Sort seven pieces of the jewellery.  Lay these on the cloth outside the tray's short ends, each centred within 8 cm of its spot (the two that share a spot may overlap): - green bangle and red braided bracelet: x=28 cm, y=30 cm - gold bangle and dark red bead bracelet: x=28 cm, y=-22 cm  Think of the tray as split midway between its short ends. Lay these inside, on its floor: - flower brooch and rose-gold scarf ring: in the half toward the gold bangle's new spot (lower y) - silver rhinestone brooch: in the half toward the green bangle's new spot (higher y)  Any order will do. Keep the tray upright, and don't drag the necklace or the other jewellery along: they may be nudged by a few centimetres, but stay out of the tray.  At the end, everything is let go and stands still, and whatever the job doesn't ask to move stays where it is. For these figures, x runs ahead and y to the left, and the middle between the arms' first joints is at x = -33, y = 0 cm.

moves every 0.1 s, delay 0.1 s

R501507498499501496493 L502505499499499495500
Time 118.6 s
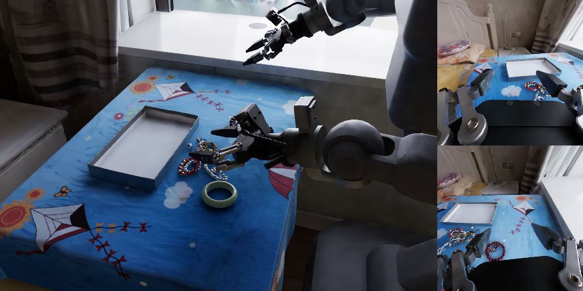C535 R518611512418556515517498599089e663577536 L490615413415527545547501588088e634590336

R503514495497503492493 L503509498497497491500
R502519491495504489485e472518501 L503508498496495488489
R502522489495505486489e459507516 L505511499496495486489e486510501
R501522490496505485483 L505509500497495485485e480512500
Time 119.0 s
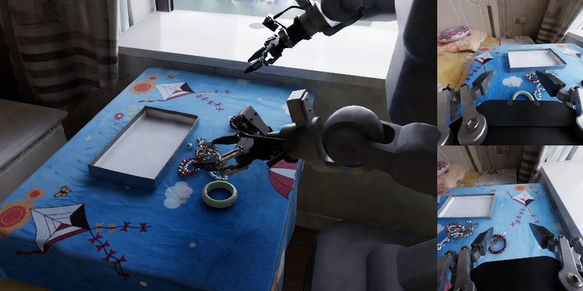C535 R521619510428568516522500598077e656582536 L492621411419543538542499591083e631591336

R500522489496504486488 L506511500495496484491
R500522489495504486482e456506509 L505509501496496485488
R501523489495505485487e457506505 L505511501494497486492
R500523491496505485482 L506514499493497485488
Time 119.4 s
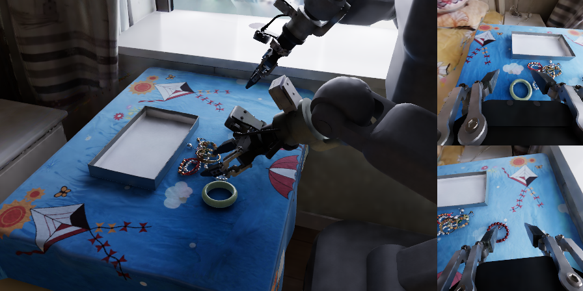C535 R523628506445582515529502596061e641584541 L494626409428562530534494594069e615592326

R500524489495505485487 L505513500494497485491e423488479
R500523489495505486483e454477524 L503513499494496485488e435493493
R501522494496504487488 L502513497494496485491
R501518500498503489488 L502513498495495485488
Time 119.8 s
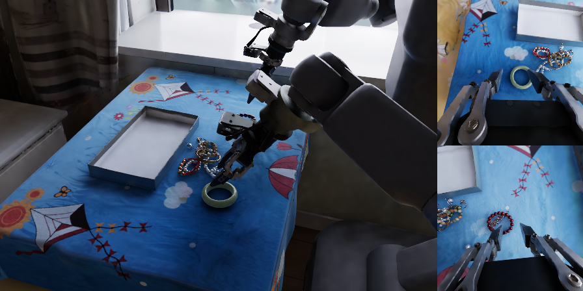C535 R525639500468594511537502593038e622582545 L499634408447583518526495597054e581588316

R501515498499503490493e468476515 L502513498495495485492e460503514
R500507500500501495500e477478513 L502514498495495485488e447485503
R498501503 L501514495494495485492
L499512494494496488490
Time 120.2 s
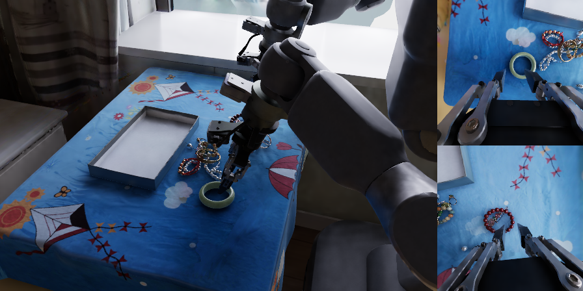C535 R525644500477597510540500592029e611574550 L503641408468594509517496598040e563585319

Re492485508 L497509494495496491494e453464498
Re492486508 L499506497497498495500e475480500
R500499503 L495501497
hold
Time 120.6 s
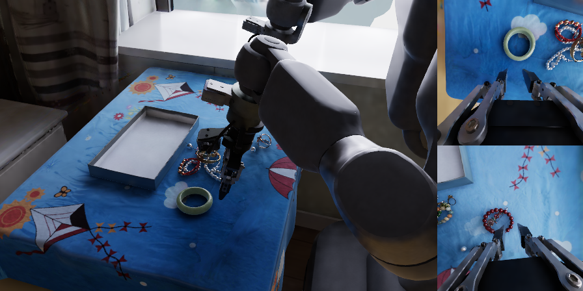C535 R525644500478597510540500592029e610570553 L503644406478598503513500599033e547574318

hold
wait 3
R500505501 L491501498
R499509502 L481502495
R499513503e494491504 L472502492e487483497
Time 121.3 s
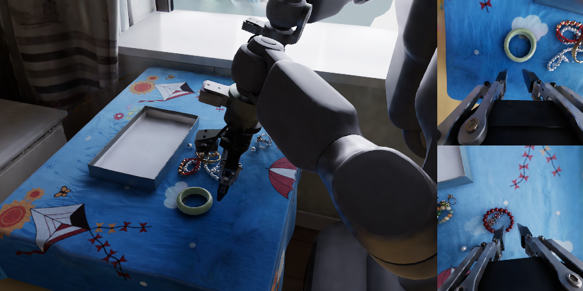C535 R525645500478597509540501592029e609570553 L501644405479598503514500599033e546573318

R497515504e492488505 L468503490e484479497
R496513508 L471508490
R496512507 L479514494
R496510505 L488518497
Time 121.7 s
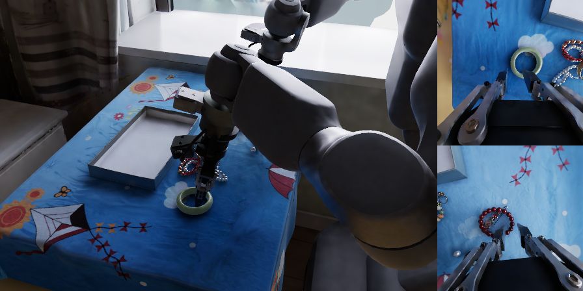C535 R525650500478597509540501592029e608567554 L489647403478598503513500599033e541568318

R497510502e492493502 L493519499e490490501
R497507501e491490503 L498516500e488485500
R497503504 L496509497
R498503503 L498505499
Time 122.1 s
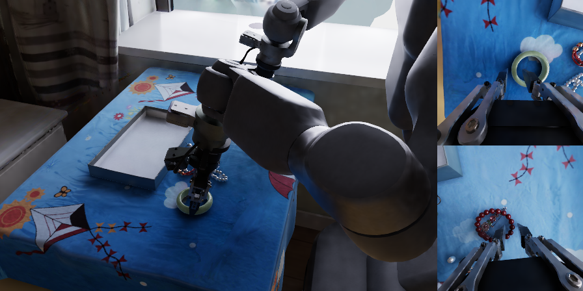C535 R524654501478597509540500592029e606565555 L487653403479598503513500599033e538566319

R498503502 L499504500
R498503502501500500485e494493502 L499503501500500500483e492489500
R497503502501500500485e493492502 L500503500500500500483e491486499
R499503502500500500475 L498500498500500500473
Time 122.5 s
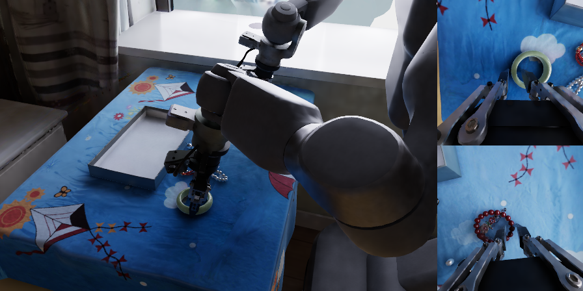C535 R524654501478597510540500592025e605564555 L487655403479598503513500599028e537564319

R500502500500500500482 L499501499500500500481
R501501500500500500490 L499500500500500500489
R501501500500500500490 L500500500500500500489
R501501500500500500490 L500500500500500500489
R501498500 L500497500
R501495500 L500494500
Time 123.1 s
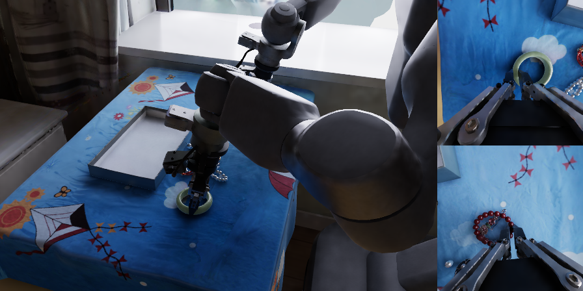C535 R524655502478597510541500591011e604563555 L486655402479598503513500599012e536562319

R500487499 L500487501
R498481499 L499481501e494485497
R496474499e495485506 L497475502e493481496
R497471499e494482507 L497472501
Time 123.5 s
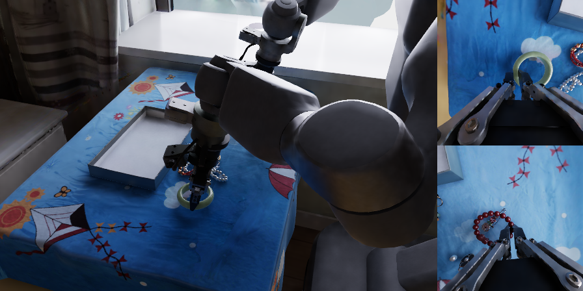C535 R525650501479597510541500591011e604561556 L487649402480598502513500599012e535559318

R496473501 L499475502
R497477500 L499477502
R498486499 L498486502e496488498
R497493499e497494502 L497494501e497491499
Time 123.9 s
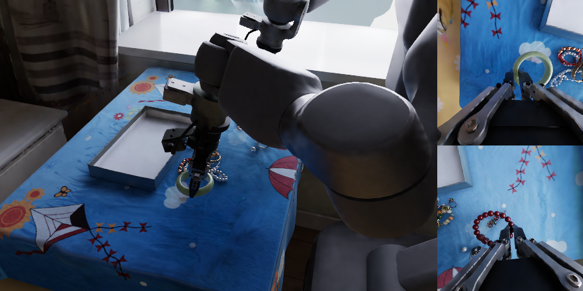C535 R524641502479597510541500591011e603556558 L487641402479598502513500599012e534554317

R498498499e497495501
hold
hold
hold
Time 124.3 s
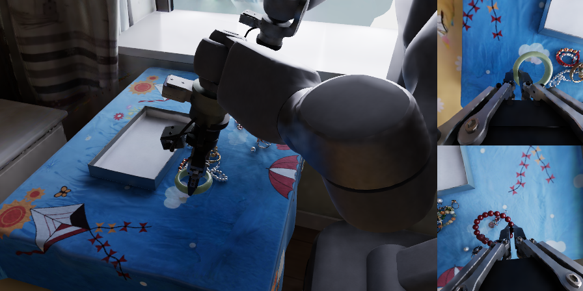C535 R524640502478597510540500591011e602554559 L486640402479598502513500599012e533553317

hold
R489499506 L489500500500497500490
R478500514 L478500498500494500490
R465499525 L463499496500490501490
R459499529e483490499 L456499495500488501490e484494514
R455499532e480488498 L452499495500487501490e481493517
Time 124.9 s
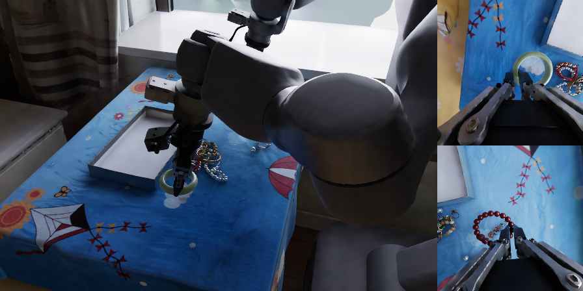C535 R515641507478597509540500592011e599554558 L477640402479598501503500600012e530553320

R456499533 L451500493499487501490
R456499532 L452501493499487500490
R456500532 L452501493500487500490
R455499533e474490492 L451500493500486500490
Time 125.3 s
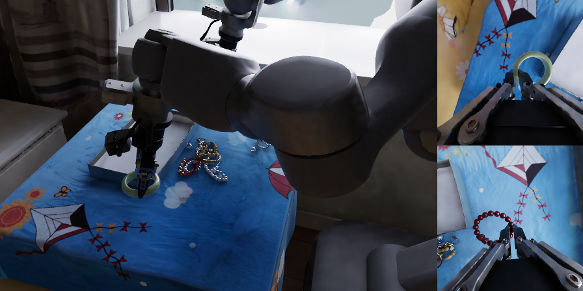C535 R500641518479597509539500592011e592551557 L460640401479598497488500599012e523552327

R454498534e472488490 L453502492500486500490e481494525
R458503534 L458507493500487500490e483495525
R461509532 L462513491499487501490
R471519526 L473521494499488500490
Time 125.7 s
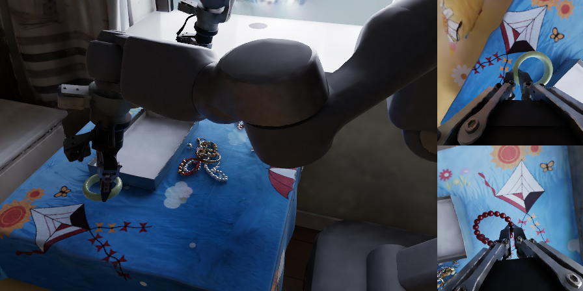C535 R481642530478597507540502592011e581548552 L440642399480598493468500595012e516552338

R477522525503500500490e473486486 L481525494499489500490
R488524517503500499490e480493488 L490525494499492500490
R493522514504500499490 L495522495500495499490
R496516508 L498515498500497499490
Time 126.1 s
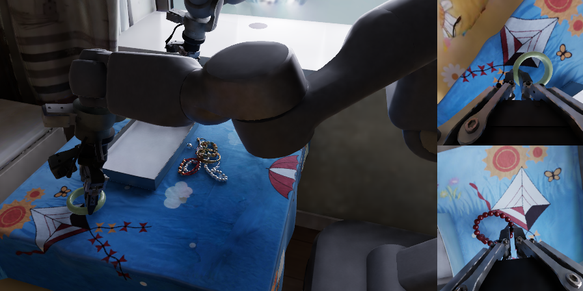C535 R473651536478597508541501591011e572543548 L433651398480598491456500590012e514555346

R500512505 L500510498
R501506504501500500518e496493499 L500505499500499500521
R501503504501500500518e496492499 L500503499499500500521
R501500504501500500515 L500501500499500500518
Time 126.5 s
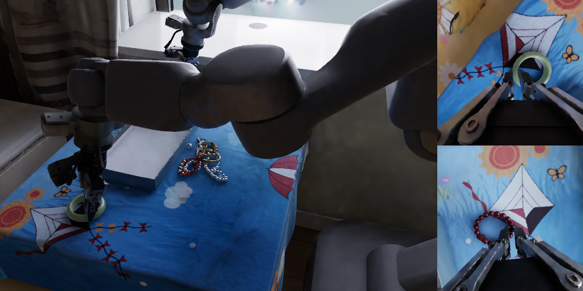C535 R472654537478597509541501591018e570543546 L433654398481598490454500589020e513557348

R501501502501500500505 L501501500500500500506
R502502502
R502502501
R502502501
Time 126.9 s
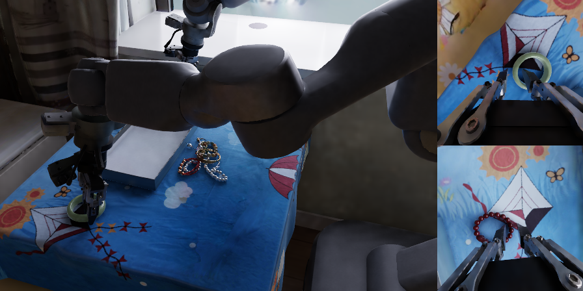C535 R472654537478597510541500591027e569542546 L433654397481598490454500589032e513556348

R502502501
R502502501
R502502501
R502502501
R502502501
R502501501
R502501501
R502501501
R501501501
R503492500 L501491501
R504482499 L502482501
R505467493499498500500 L505471506503497500500
R507458487499497501500e510470513 L509465511505495499500
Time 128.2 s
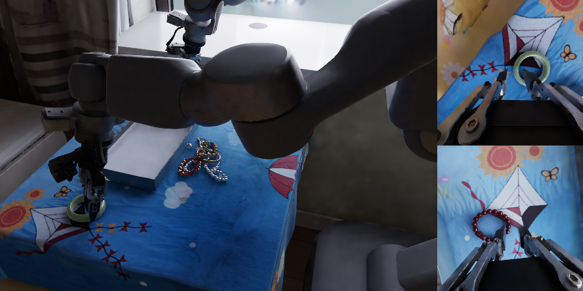C535 R474652538479597511541499591027e570541547 L434651397481598490454500589032e514556347

R514461477499495502507e514469514 L515467518508492499500
R522468472500493502507 L520470524511490499500
R531483463499493501509 L528482527511489498500
R534491458499493501506 L532491530511489497500
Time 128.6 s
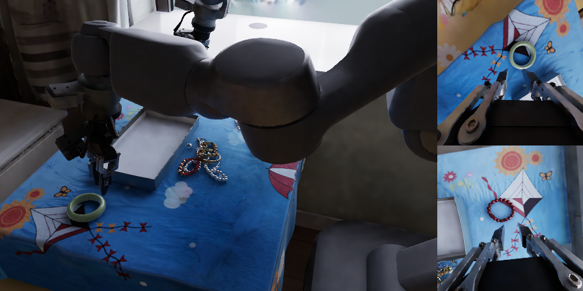C535 R482638529477597509534499594033e577531553 L441638405484599500441490580032e516553340

R538497455499492501507 L536498533512490497500
R538498456499492501505 L535500532512489497500
R537499458500493501507e509495505 L537501533512489497500e516525492
R536499459500493501505e506497503 L537501534512489497500e518529494
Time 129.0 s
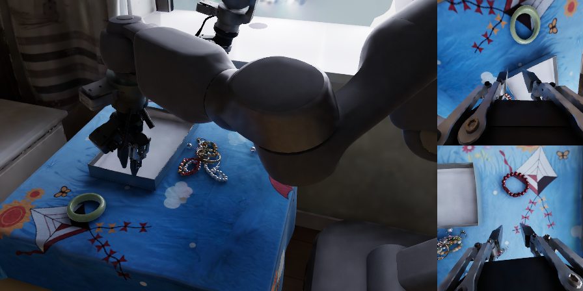C535 R497637512475597506525500597041e583530557 L454636418486598514427480565032e520557335

R537498459500492501507 L538501534512489497500
R536498459500492502505 L537500533512489497500
R537500457500492501508 L537500533512489497495e522532499
R538500458500492501506 L537500533511489497495e527539503
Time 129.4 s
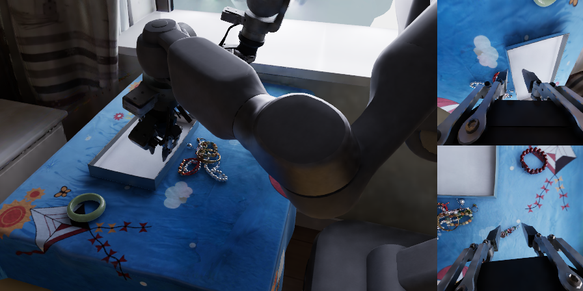C535 R512637495474596504516500599049e585530557 L468636431486595529416473547031e528568333

R537500457500491501508 L539502535512488496495
R537502457500492501505e493518494 L537501534513488497500
R533506460500492501506e491522493 L535504530511490497500e535539509
R530509462499493501500 L533506527510491497500e539542515
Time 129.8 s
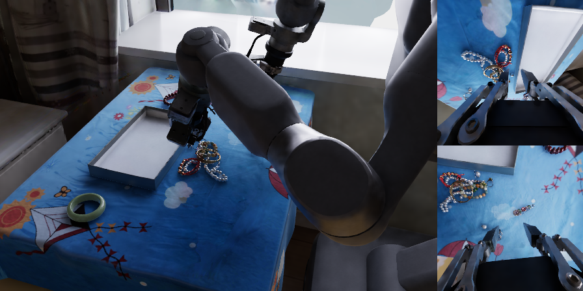C535 R527638480473596503506499600057e582535556 L482637444483590541408470526026e538581334

R520508473499495501500 L526505521508493497500
R515508481499496501500 L517504513505495499500
R505504491 L507501507503498500500e516515508
R502501496 L504501503e510510507
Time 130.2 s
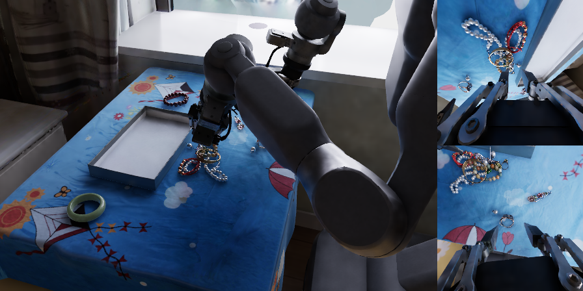C535 R535642470472596500500500600060e579540553 L491639451481586548406471515026e549592338

R497499499
R497498499
R497498499
R497498499
R496498499
R496498499
R497499500
R497499500
R497499500
R497499500
R497499500
R498499500
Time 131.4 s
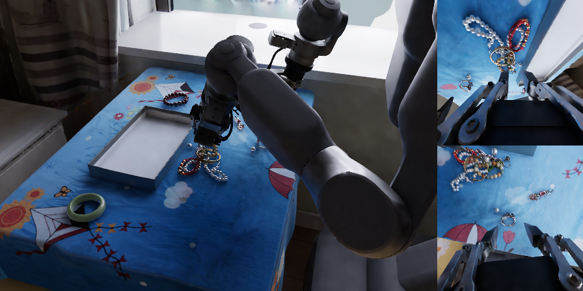C535 R535642469471596500500500600060e579541553 L491639452481585548405471515026e551595339

R498499500
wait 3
R499500498500505499500 L499503502
R499502497501511499500 L499506504
R502505493500514498500 L498510505e510512514
R504507491499515497500 L498512506e512515517
R502514494499511497500e485505488 L500513505
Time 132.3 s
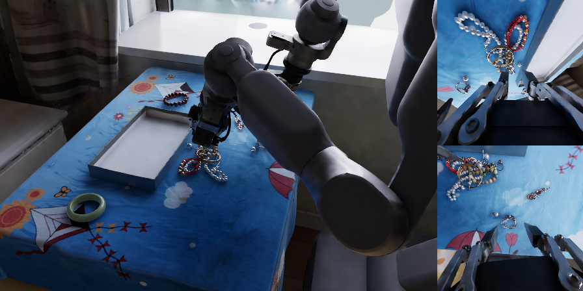C535 R534643469472596505516499599060e575544550 L490641454481585549406470515026e552597342

R499520497499506498500e487502490 L498511503
R499522502501502498500 L498509503
R499522503 L499508503e507507509
R500518501 L500507502e508508509
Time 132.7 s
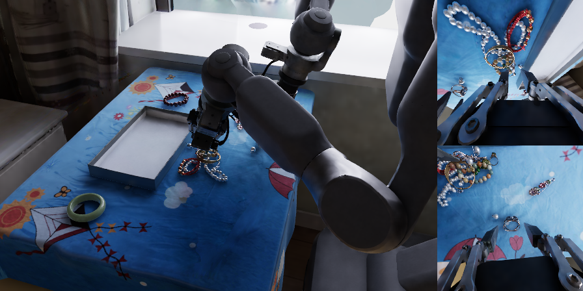C535 R532649468474596506524500597060e571546546 L489645456481585549406471515026e554599346

R500513502 L501505501
R500507500 L500504500
R501505501e494494497 L500504500
R501502500500500500483e494492497 L500504500500499500484
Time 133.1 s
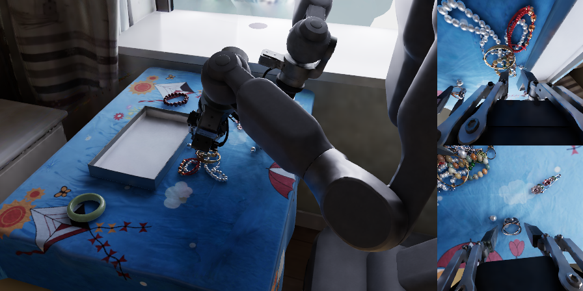C535 R532654468474596507524500597060e570547545 L489646457481585549405471515026e556601348

R502500502500501499483 L500505501500499500484e506505507
R504501500500501499460 L500503500500500500479e505505506
R504501500500500499460 L501502500500500499487
R504501500500500499461 L499501499499500500494
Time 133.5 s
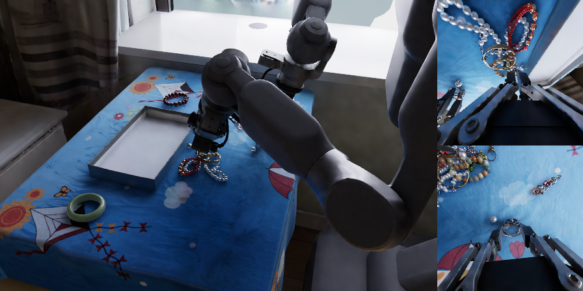C535 R531654468473596507524500597040e569545545 L489647457481585549405471515007e558602350

R504501500500500499461 L500501499499500500494
R504501500500500499461 L500501499500500500494
R504498500 L500498499
R504495500 L499495499
R504488500 L499488500
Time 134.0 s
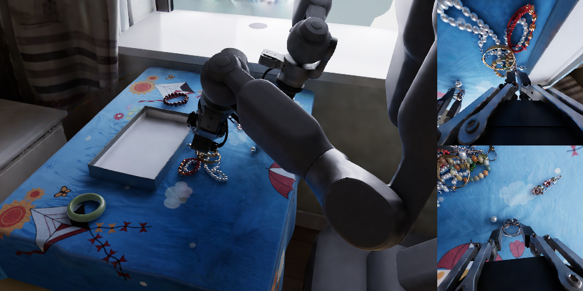C535 R531653468473596507524500597040e569545545 L489647457482585549405471515007e557602350

R503483500e497484502 L498482500
R502477499e496480502 L498476500
R502473500 L498473500e492497503
R503475499 L498474500e492497503
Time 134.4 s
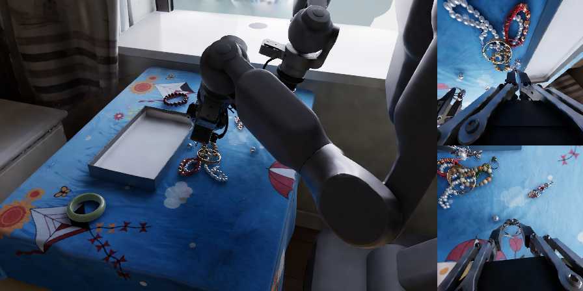C535 R531647468473596507524500597040e568540546 L489641457482586549405472515007e554601350

R501478499 L499477501
R502488499 L498487500
R502495499e498492499 L498495500
R504500500e497494499
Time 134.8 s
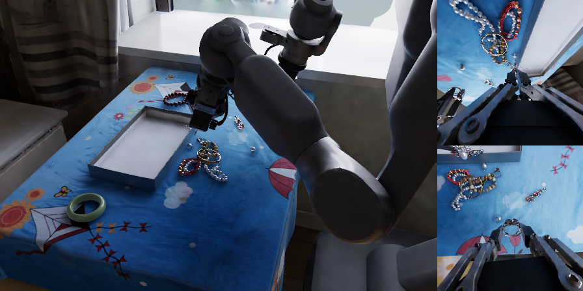C535 R531639468473596507523500597040e569536547 L489633457482585549405471515007e551600350

R505501500
R505501500
R505501499
R505501499
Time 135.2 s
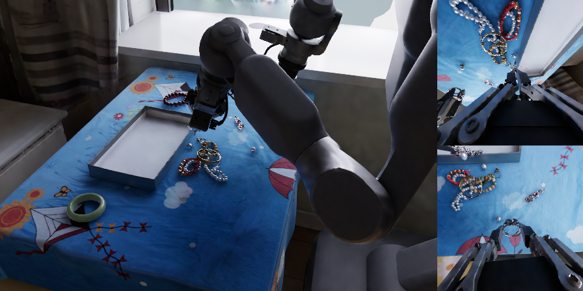C535 R531639468473596507524500597040e568535547 L489633457482585549405471515006e551600350

R505501499
R505501499
R505501499
R503500500
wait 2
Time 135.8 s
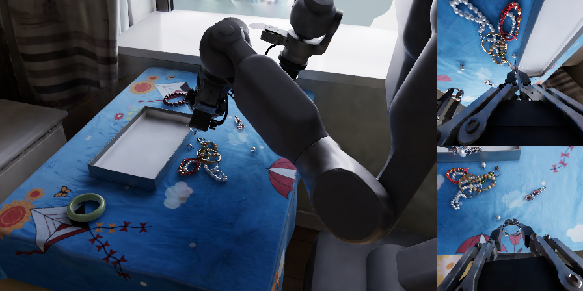C535 R532639468474596507524500597040e568534547 L489633457481585549405471515006e551600350

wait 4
R487501503 L491500496501502502495
R473501507500502500490 L483500493501504504495
R454499512500504501490 L474501488502505506495
R446499512500503501490 L470501488503506507495
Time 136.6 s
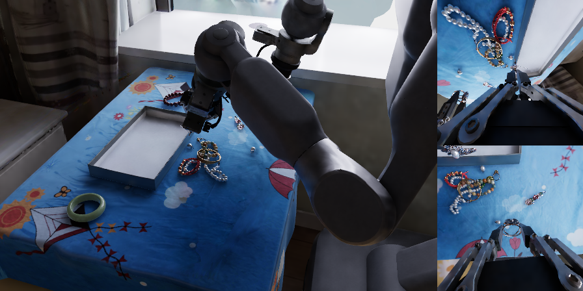C535 R528639469475597507524500597040e568534546 L486633456480584550407468518006e551599349

R441498514500504502490 L465502485503507508495
R442499514500504501490 L464502485503508508495e494490486
R442499515501504501490 L462501483503507508495e492490488
R441498515501504501490e490514489 L461501483503507508495
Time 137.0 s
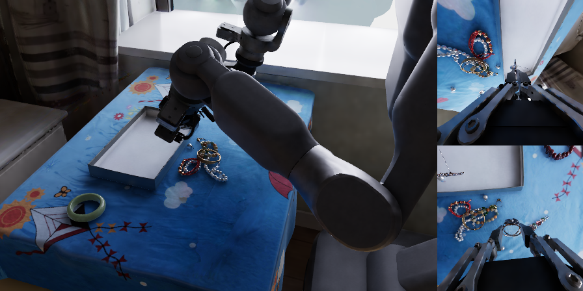C535 R505640475475597508528500596040e564533543 L471633451477578557416454528006e550597344

R442498514500504501490e491518488 L463503484504507508495
R442501513499504502490 L463503484503507508495
R442500514500504502490 L468508486503507507495e496501506
R442500516501504501490 L471511488503506507495e498503509
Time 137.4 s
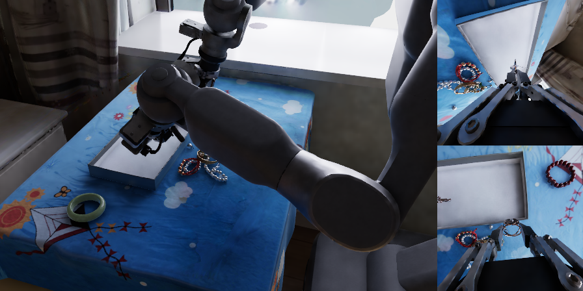C535 R483640480476597508532500595040e559537538 L457634445475573564426443536006e547594342

R445503515501504501490e484517476 L478520490503505505495
R449506513500504501490e485520474 L482524491502505505495
R459518511500505501490 L487523494502504504495
R466524511501505501490 L492523496502503503495
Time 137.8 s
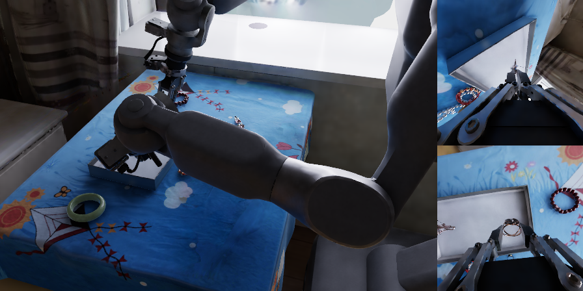C535 R465641485476597509535500594040e553541529 L449640442474568569435435539006e546594344

R479527508501503500490 L495519498501502502495
R488526507 L498515499501502501495
R495520506502502500490 L499508501
R499514504 L499506500
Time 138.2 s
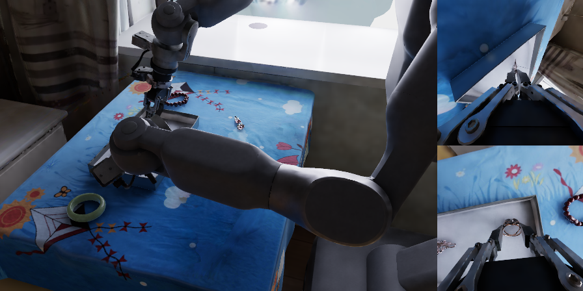C535 R455651487476597510540501592040e548546521 L447648441475566571439432541006e546595345

R499506503501500500523 L500502501500500501520
R498503503501500500523 L500501501500500500520
R498502503501500501520 L501501501500500500516
R499501502501499501508 L500500501500500500505
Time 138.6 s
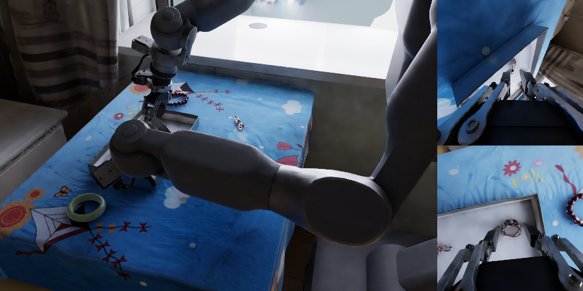C535 R455653487476597510541500591057e548548519 L447649440474566571439432541023e546595345

R500501502
R500501503
R499501503
R499501504
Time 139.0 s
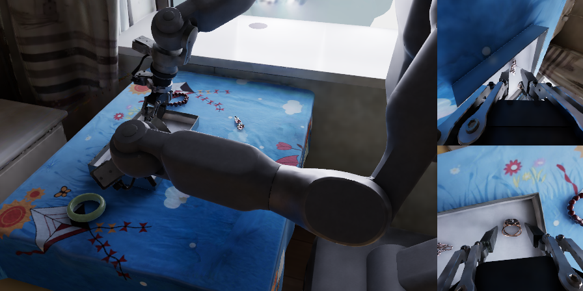C535 R455653487476597510540501591062e548548519 L447649441474566571439432541025e546595345

R499501504
R499501504
R499501503
R499501503
R500501502
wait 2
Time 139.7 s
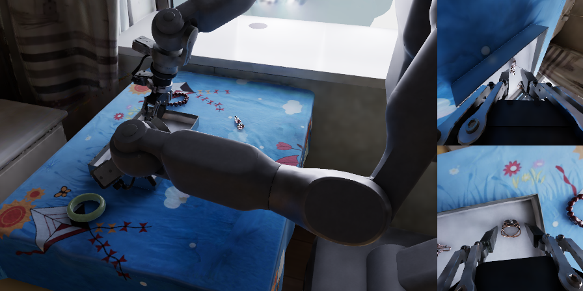C535 R455653488475596511540500592062e548548519 L447649441474566571439432541025e546595345

hold
R501491500 L502492495
R502482499 L504485490
R503471495498503500500 L506480486499502502500
R506466491496505499500 L509479487497505503500
R511469487494508499495 L510483492495509506500
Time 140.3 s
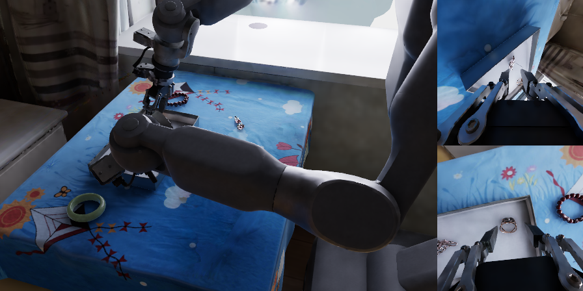C535 R457646488477596512542499591062e549545522 L449643437475566570440432543025e547593341

R515474485493511499495 L510486497493512508500
R520482481491513497491e510511511 L511490499492513509500
R523487479490515497494e512519510 L511490500491514509500e489483485
R527496475489516497491 L512492500491514509500e488480484
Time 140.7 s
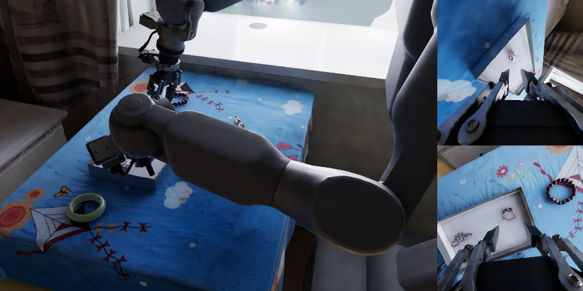C535 R463637484480598508558505581055e552545527 L453638435479571567457432559025e545589337

R528500475490515497494 L512492500491514509500
R528500476490514497491 L514497500491514509500
R529500477490514496494e515524507 L513498500492514509500
R529501478490515496491e517528506 L514499500492514508500e489478485
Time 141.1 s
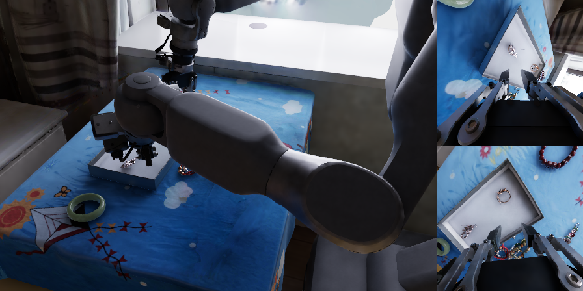C535 R474637475485599499575512565045e557551531 L458636435483577561479436574025e542583332

R527501476490515497494 L514500500491514509500e487474484
R528500478491515497491 L514501498490514509500
R529499477490515497494 L517501501491514508500
R530500477490514496491e521527504 L515500500492514509500e490478490
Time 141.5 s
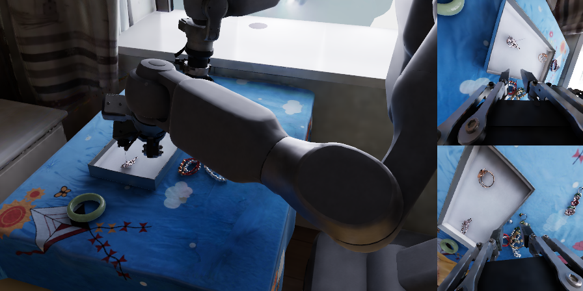C535 R483637468487599491587516546037e563559533 L463637434484582556499444583025e538577328

R529501478490514496494e522530501 L515500500492514509500e486468486
R527504478491515497491 L514501497490514509495
R526506481491515498494 L515501500491515509495
R524509482491514498492 L515503501491515508500e486472495
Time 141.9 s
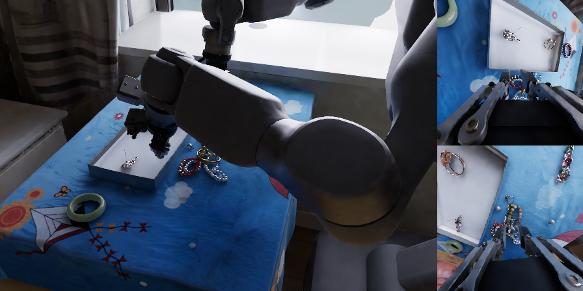C535 R495638459488597481597516520026e572570534 L469637434483587547525457587023e533567325

R525512482491514496494e528534493 L514505498491514508500
R520511484493511496494e525533489 L513506499491514509500
R515509486494508498500 L514508499491514508500
R507503492496504500500 L514508500491514508500e487478503
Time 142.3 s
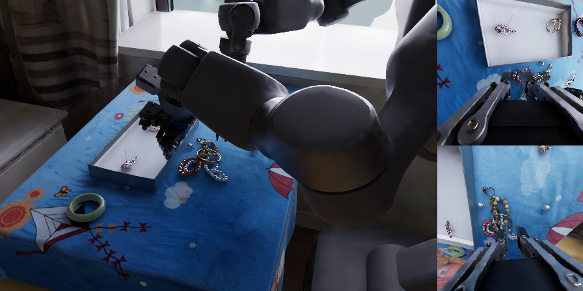C535 R503643454487596474599514501019e581580533 L474639433481590539547473584021e528558324

R503500498 L512508499491514509500
R499498500e503508494 L512508499491514508500
R499498499e503509492 L515508500492514507500e488483506
R500498496 L511506500493512507500
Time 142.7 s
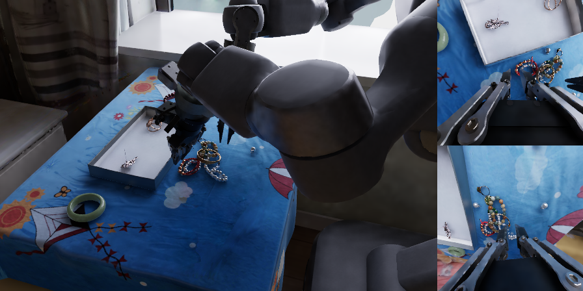C535 R505644453486595472599514499018e584583532 L478643433477592533563488577021e524552325

R499499498 L510506500494510506500
R499499499 L507503500496506503500e494491504
L504501500e495491502
hold
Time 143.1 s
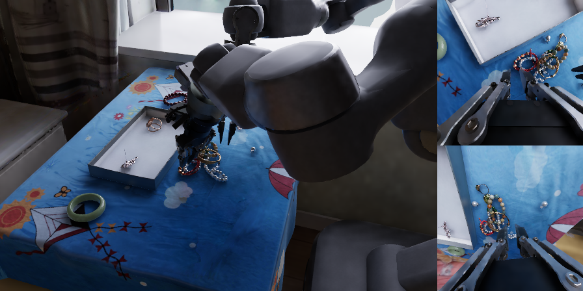C535 R505644453487595472599513498018e585584531 L481645433474592528574500568021e521548328

R498498500
R498498500
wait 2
R497507496
R496515494
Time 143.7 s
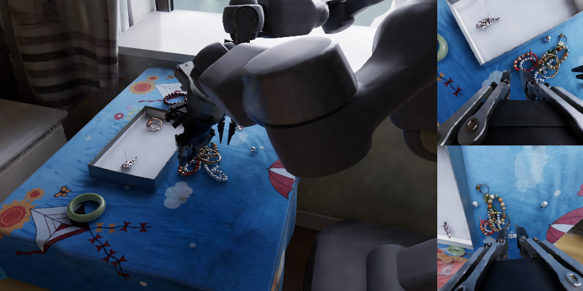C535 R505644453487595471599514498018e585584531 L481645433474592528574500567021e521547328

R498521493
R500522493
R500517494
R501513496e502510489
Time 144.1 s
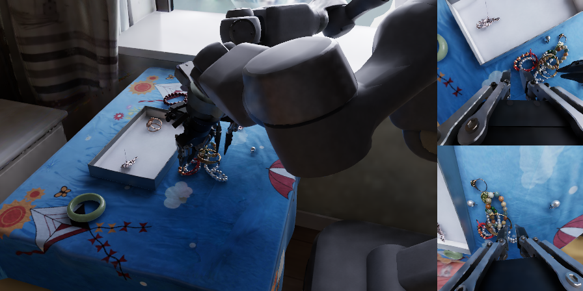C535 R503650450486595471599514498018e584587528 L481645433474592528574500567021e521547328

R500508498e503508491
R501505497
R500503499500500499491
R500504500500500499491
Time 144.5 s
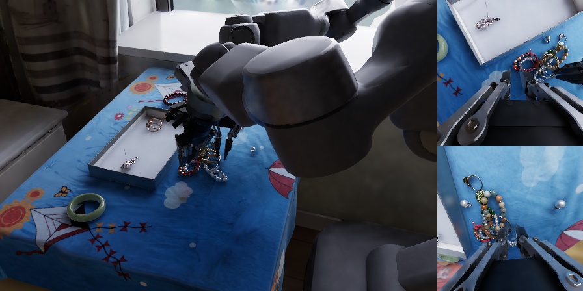C535 R503653449487595471599514499017e585589525 L481645433474592528574500567021e521547328

R500502500500500500485
R500501500500500500490
hold
hold
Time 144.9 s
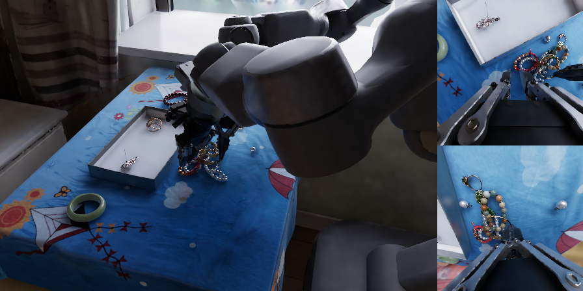C535 R503654449487595471599513499004e585590525 L481645433474592528574500567021e521547328

hold
R500497500
R500494500
R500488500
R499483500
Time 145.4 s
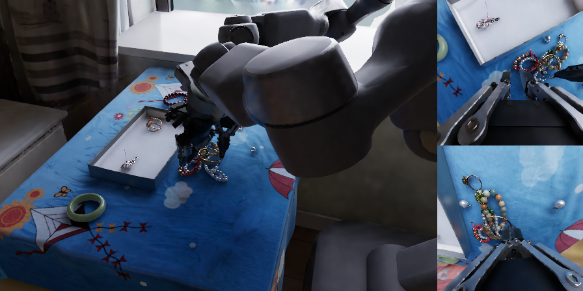C535 R503653449487595471599513499004e584589525 L481645433474592528574500567021e521547328

R498476500
R498472500
R497472500
R498474500
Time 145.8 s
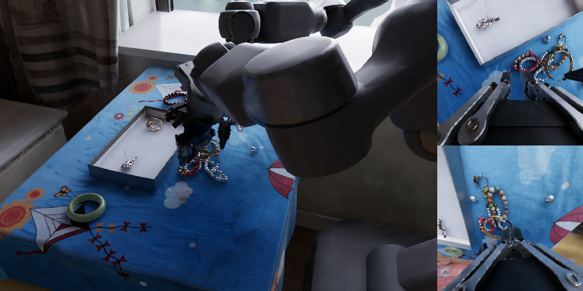C535 R503644449487595472599513499004e582587526 L481645433474592528574500567021e521547328

R499484499
R499493499
R501498499
R501499499
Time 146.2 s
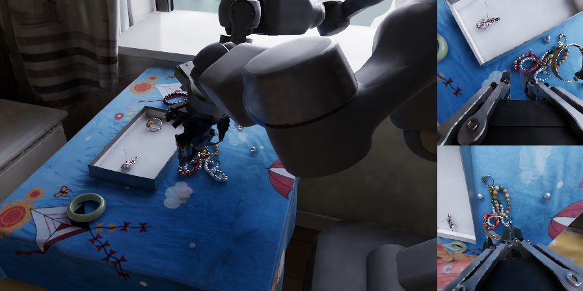C535 R502639449487595472599513499004e581585527 L481645433474592528574500567021e521547328

R501499499
R501499499
R501499499
R501499499
R501499499
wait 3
R498499513
R497499526
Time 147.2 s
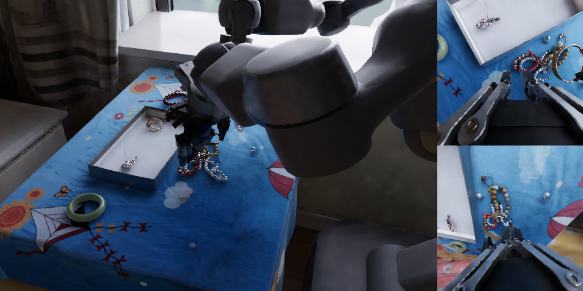C535 R503639449487595472599513499004e581585528 L481645433474592528574500567021e521547328

R495500542501500500497
R494502549501499500497
R494503554
R494502555500500500497
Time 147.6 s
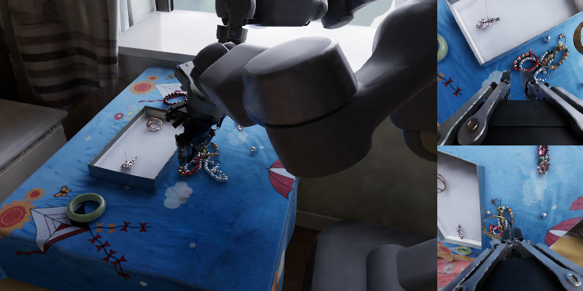C535 R501639465487595471599514501004e586581535 L481645433474592528574500567021e521547328

R494503555
R494503556500500499497
R494503555
R493502556501500499497
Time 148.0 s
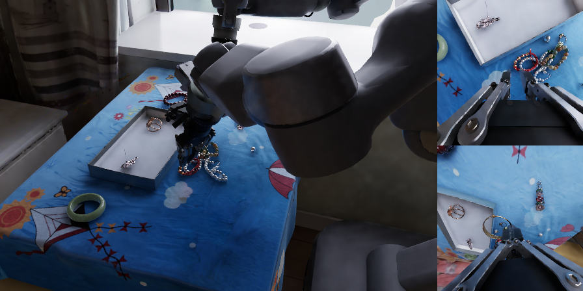C535 R499639487488595470599514504004e592577542 L481645433474592528574500567021e521547328

R494501555
R494501555500500500497e505497505
R494506551e504501501
R495514547501501499497
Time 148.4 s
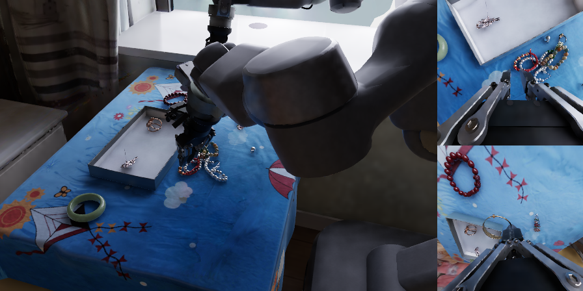C535 R496639505488595470599514506004e594574545 L481645433474592528574500567021e521547328

R498524538502500499497
R498529531501499500497
R500530521
R503530513
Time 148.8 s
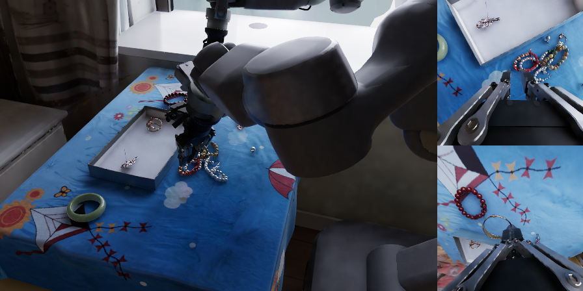C535 R494647521487594469599515507004e594575545 L481645433474592528574500567021e521547328

R503522505e498511490
R503516503e498511491
R501508500501500499514
R502505502501500499514
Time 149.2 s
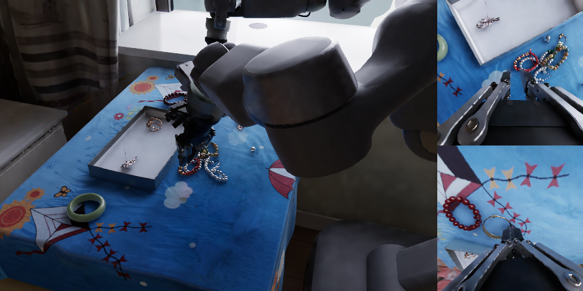C535 R494653522488594469599515507004e593577543 L481645433474592528574500567021e521547328

R502503503501500499511
R502503503
R501503502
R501503502
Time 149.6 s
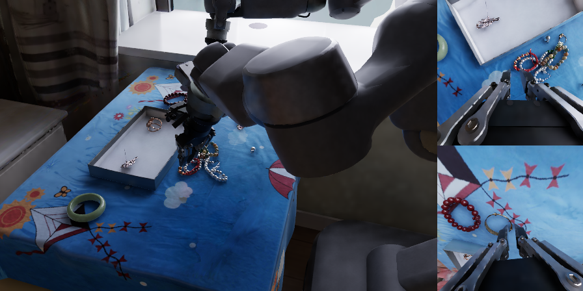C535 R495654522489595470599514507016e593578542 L481645433474592528574500567021e521547328

R501502502
R501502502
R501502502
R501502502
R501502502
R501502502
R501502501
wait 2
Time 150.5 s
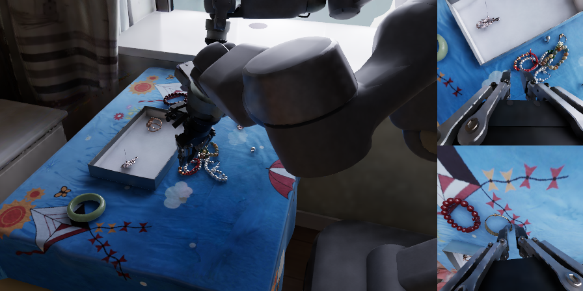C535 R495654523489595470599514507016e593578542 L481645433474592528574500567021e521547328

hold
R501491501
R502481502
R504466497502497501500
R507457490503495501500
R513461475504492501507
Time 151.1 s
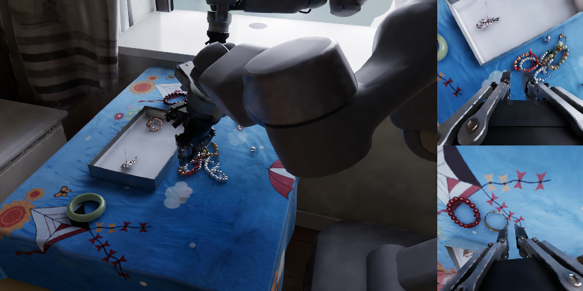C535 R497646523491596473599512509016e594575545 L481645433474592528574500567021e521547328

R521471468507490500507
R530487459508489499509
R534497455507489499506
R533507458507489499507
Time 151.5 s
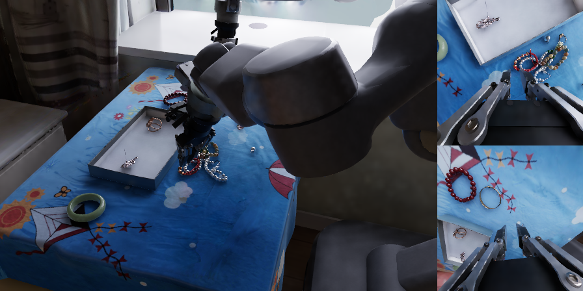C535 R506637510494598481597510521024e596568550 L481645433474592528574500567021e521547328

R529511463507490499505
R522511472505492499500
R516509479503494500500
R508504491
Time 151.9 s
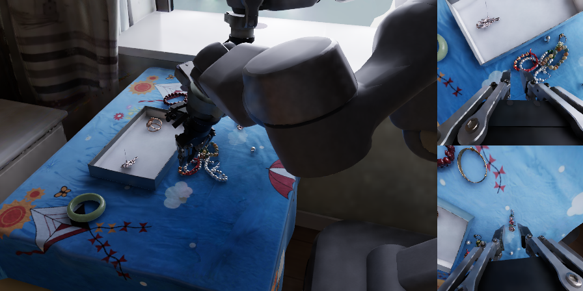C535 R516641497497599490594506533030e597568550 L481645433474592528574500567021e521547328

R504502495e498495502
Re497495502
R502498498
R502498497
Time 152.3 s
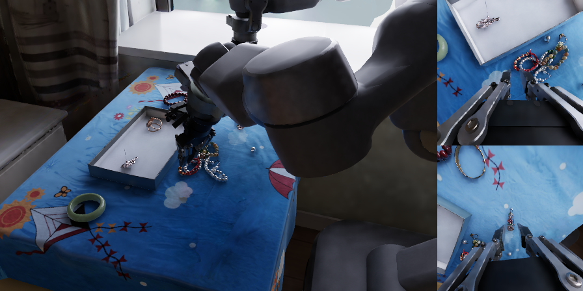C535 R517643496496600491594507534030e596567551 L481645433474592528574500567021e521547328

R502499497
R502499498
R502499498
R502499498
R502499498
R502499498
R501499498
hold
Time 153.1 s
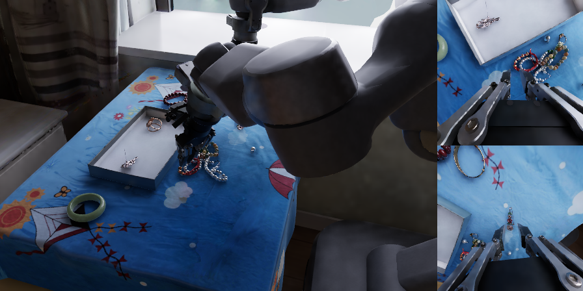C535 R517642496497599491594506534030e596567551 L481645433474592528574500567021e521547328

hold
R501506498 L498505502
R501513497 L496511503
R501520497 L495517504500500500495
R500523498 L495520504500499500495e489492513
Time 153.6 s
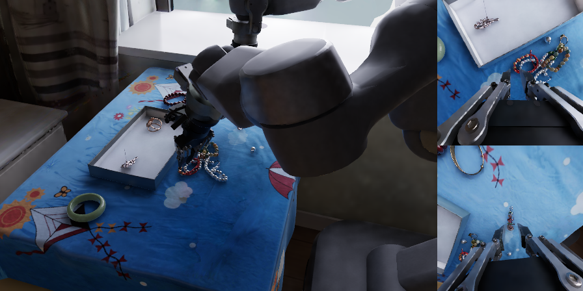C535 R517645495497599489594507535030e596568550 L480647434474592529574500567020e520548330

R500520499e497501498 L496517503e487487514
R501517500e497500499 L494513500
R500511501 L495509500
R499508500 L497507501e493490508
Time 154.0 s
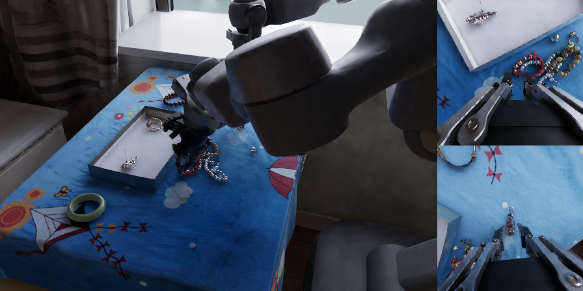C535 R517652494497599490594507535030e596569550 L479653436474592529574500568016e516545334

R500507500 L498505500e491485509
R500506501 L497502499
R500504501500500500491 L497503499500500500493
R499503501501500500491 L498504500500500500493
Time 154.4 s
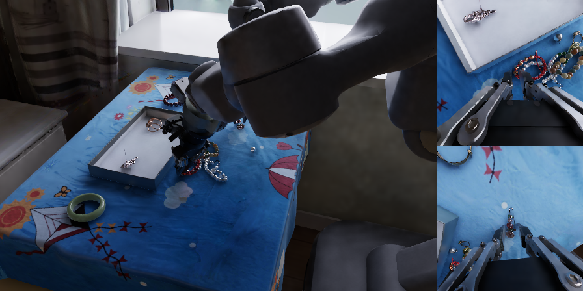C535 R517654494497599489594506535029e596569549 L478655436474592529574500568015e514542337

R499502501501500500472 L498502499499500500487e495491506
R499502501501500500476 L500502500500500500491e495490506
R499501503501500500483 L498500499
R499501503501500500483 L499501498
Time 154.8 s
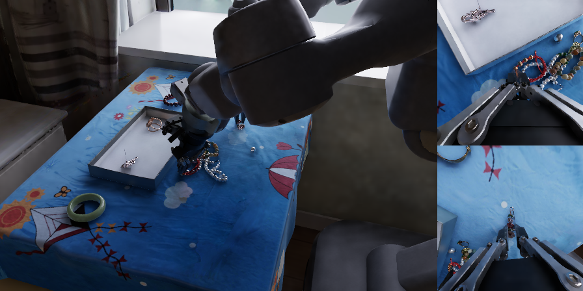C535 R517654493498599489594506535018e596570549 L478655437474592529574500568004e513540338

R499501503501500500483
R499498503 L499497499
R499495503 L499493499
R498488502 L499487499
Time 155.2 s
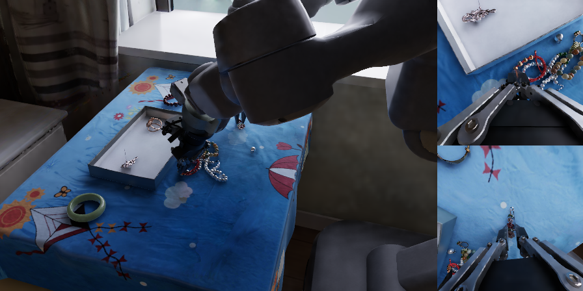C535 R518654494498599490594505535018e596570549 L478655437474592529574500568004e513540338

R498481502 L499483500e497482501
R498475501e499487507 L498477501e496476501
R498472499 L498474500
R499474500 L499475500
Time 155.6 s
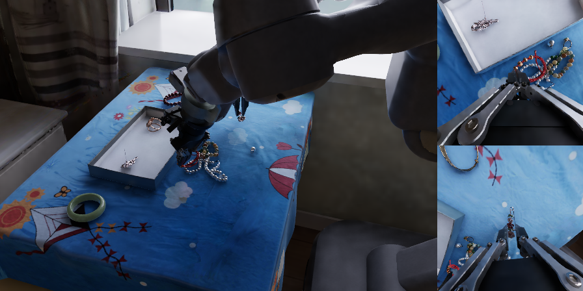C535 R517647495498600490594505535018e595567551 L478648436474592529573499568003e512533337

R499477499 L499477500
R498486499 L499485502e499485501
R498494499 L499494501e498489503
R501498498
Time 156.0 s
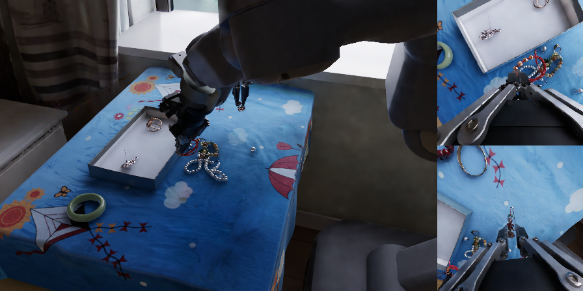C535 R517640495498600491594505535018e594564552 L478640436474592529573500568003e513528336

R501498498
R500499498
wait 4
R489499495 L492500489
R477499492 L483500478500498500498
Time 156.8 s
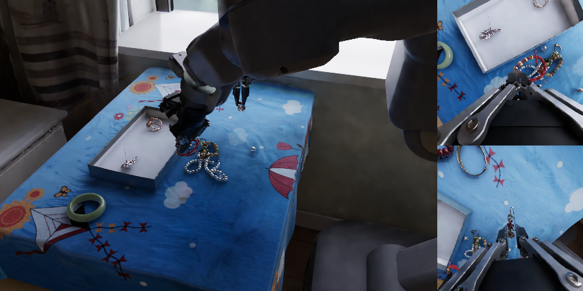C535 R517640494498600490594505535018e593564551 L478640436474592529574499567003e513527336

R464500488 L472501464499496500498
R457501487 L469501460499496500498e509487485
R453501486 L465501455499495501498e509486486
R451501488 L463500454499495501498
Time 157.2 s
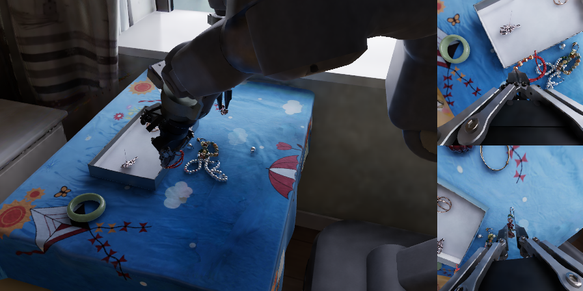C535 R503640488498599489594506535018e581566544 L468641423474592528571499570003e516524330

R452501488 L464501453499495501498
R452502489 L464500454499495501498
R455507490 L468505457499495500498
R459512492 L468508459499495501498
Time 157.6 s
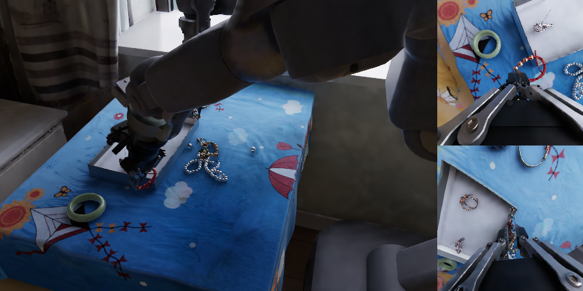C535 R484640482498599489593506535018e566565532 L455641406472592527567499575003e520522325

R470520495 L475518465499496501498e497499504
R477525497 L481526471499496500498e493502509
R487525500 L489527480498497499498
R493522502 L492524487499497500498
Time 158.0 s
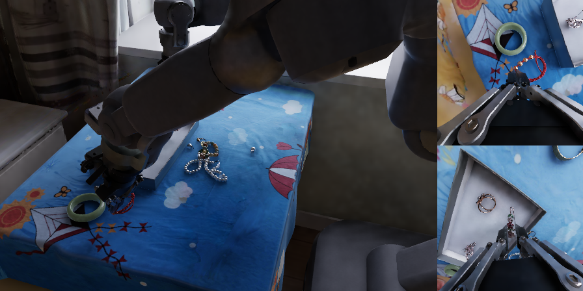C535 R472647479497599489594506535018e558565522 L445648394470592525563500578003e519523326

R498517504 L498519495
R500513504e503509495 L500513497
R500507503501500500515e503508497 L500506499500500500516
R501503500500500500515 L500503499500500500516
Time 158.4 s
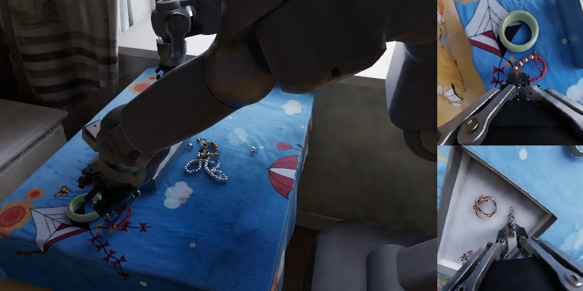C535 R471653479498599490594506535018e557567519 L444654392469592524561500579004e518525328

R500501503501500501513 L500502498500500500512e498497503
R500502503501500501505 L500501498e498497503
R500502504
R499501504
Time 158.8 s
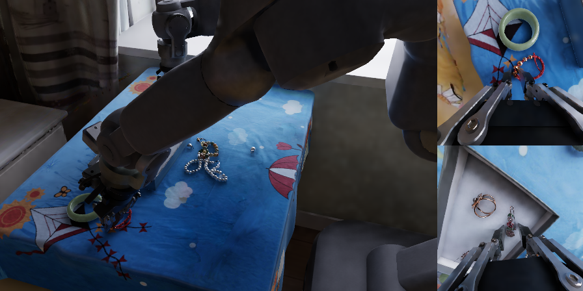C535 R471653478497599489594506534031e557568519 L444655392469592524561500579018e517525328

R499501503
R499501503
R499501503
R499501503
R499501503
R500501502
hold
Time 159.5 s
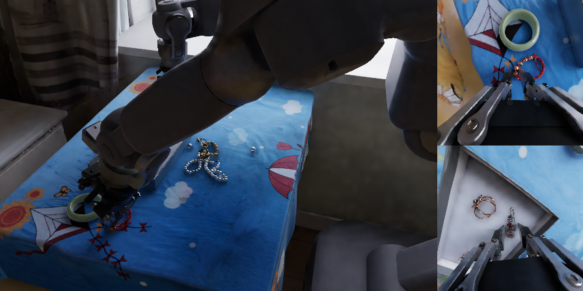C535 R471653479497599489594506534031e557568519 L444655392469592524561500579018e517525328

hold
R501491502 L502493499
R501481502 L503485498
R503467500500500500507 L504476498500500500507
R507458496499500500507 L507471499500500500507
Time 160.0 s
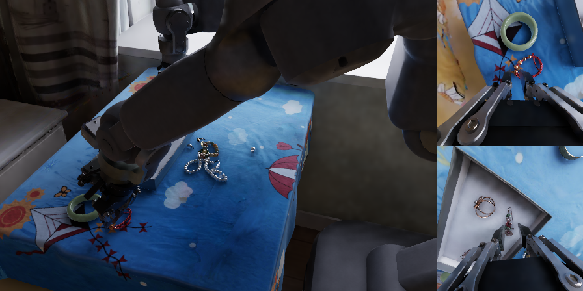C535 R472649480498600491594505534032e558567521 L445651391469592524561500579019e519523326

R511455492499499501514 L509467500500500500519
R513456492499499501511 L511466500501500500515
R511467495500499500509 L511468501501500500520e512479489
R508477499501499500505 L510471501500500500513e511478492
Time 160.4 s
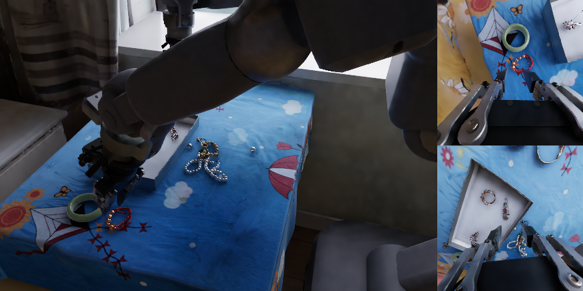C535 R476633477497599489594506534046e558559527 L448638390470592523560500580038e524517320

R506490499 L507478500500501501510
R503496499 L506485500
R502500499 L505494499e502491500
R502499498 L501497501e499492503
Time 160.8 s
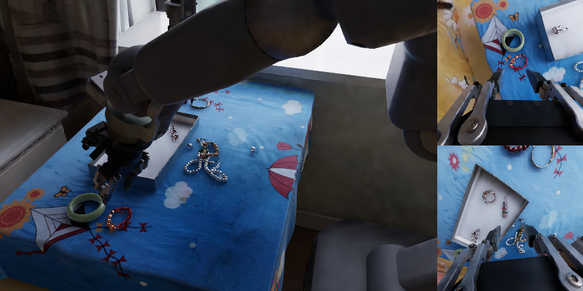C535 R478629477497599491594506534050e558555530 L451630390469592524561500579050e527512318

hold
hold
hold
hold
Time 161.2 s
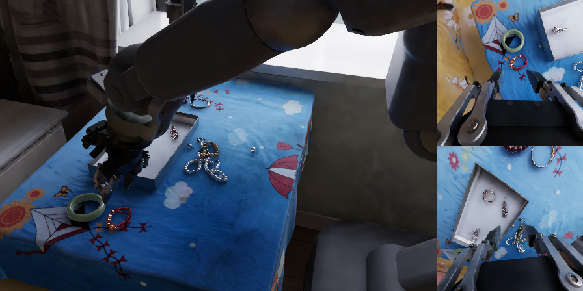C535 R478628477497599490594506534050e558555530 L451630390469592524561500579050e527510318

hold
hold
hold
hold
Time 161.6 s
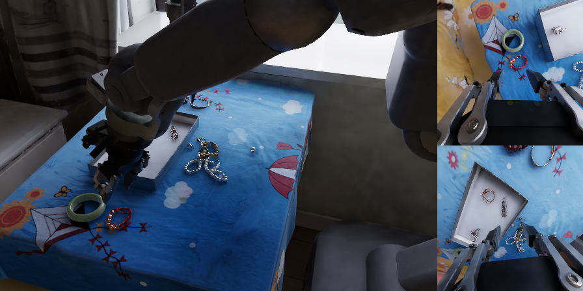C535 R478628477497599490594506534050e558555530 L451630390469592524561500579050e527510318

hold
hold
hold
hold
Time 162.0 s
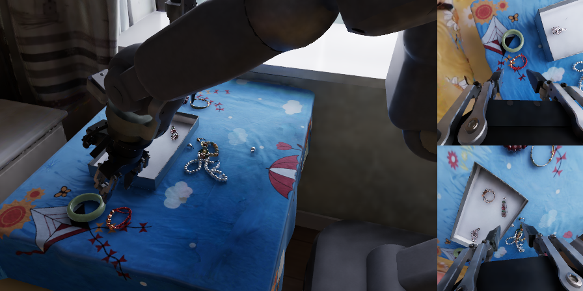C535 R478628477497599490594506534050e558554530 L451630390469592524561500579050e527510318

hold
hold
hold
hold
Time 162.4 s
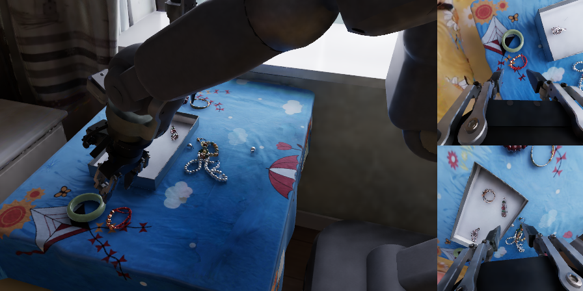C535 R478628477497599490594506534050e558554530 L451630390469592524561500579050e527510318

done
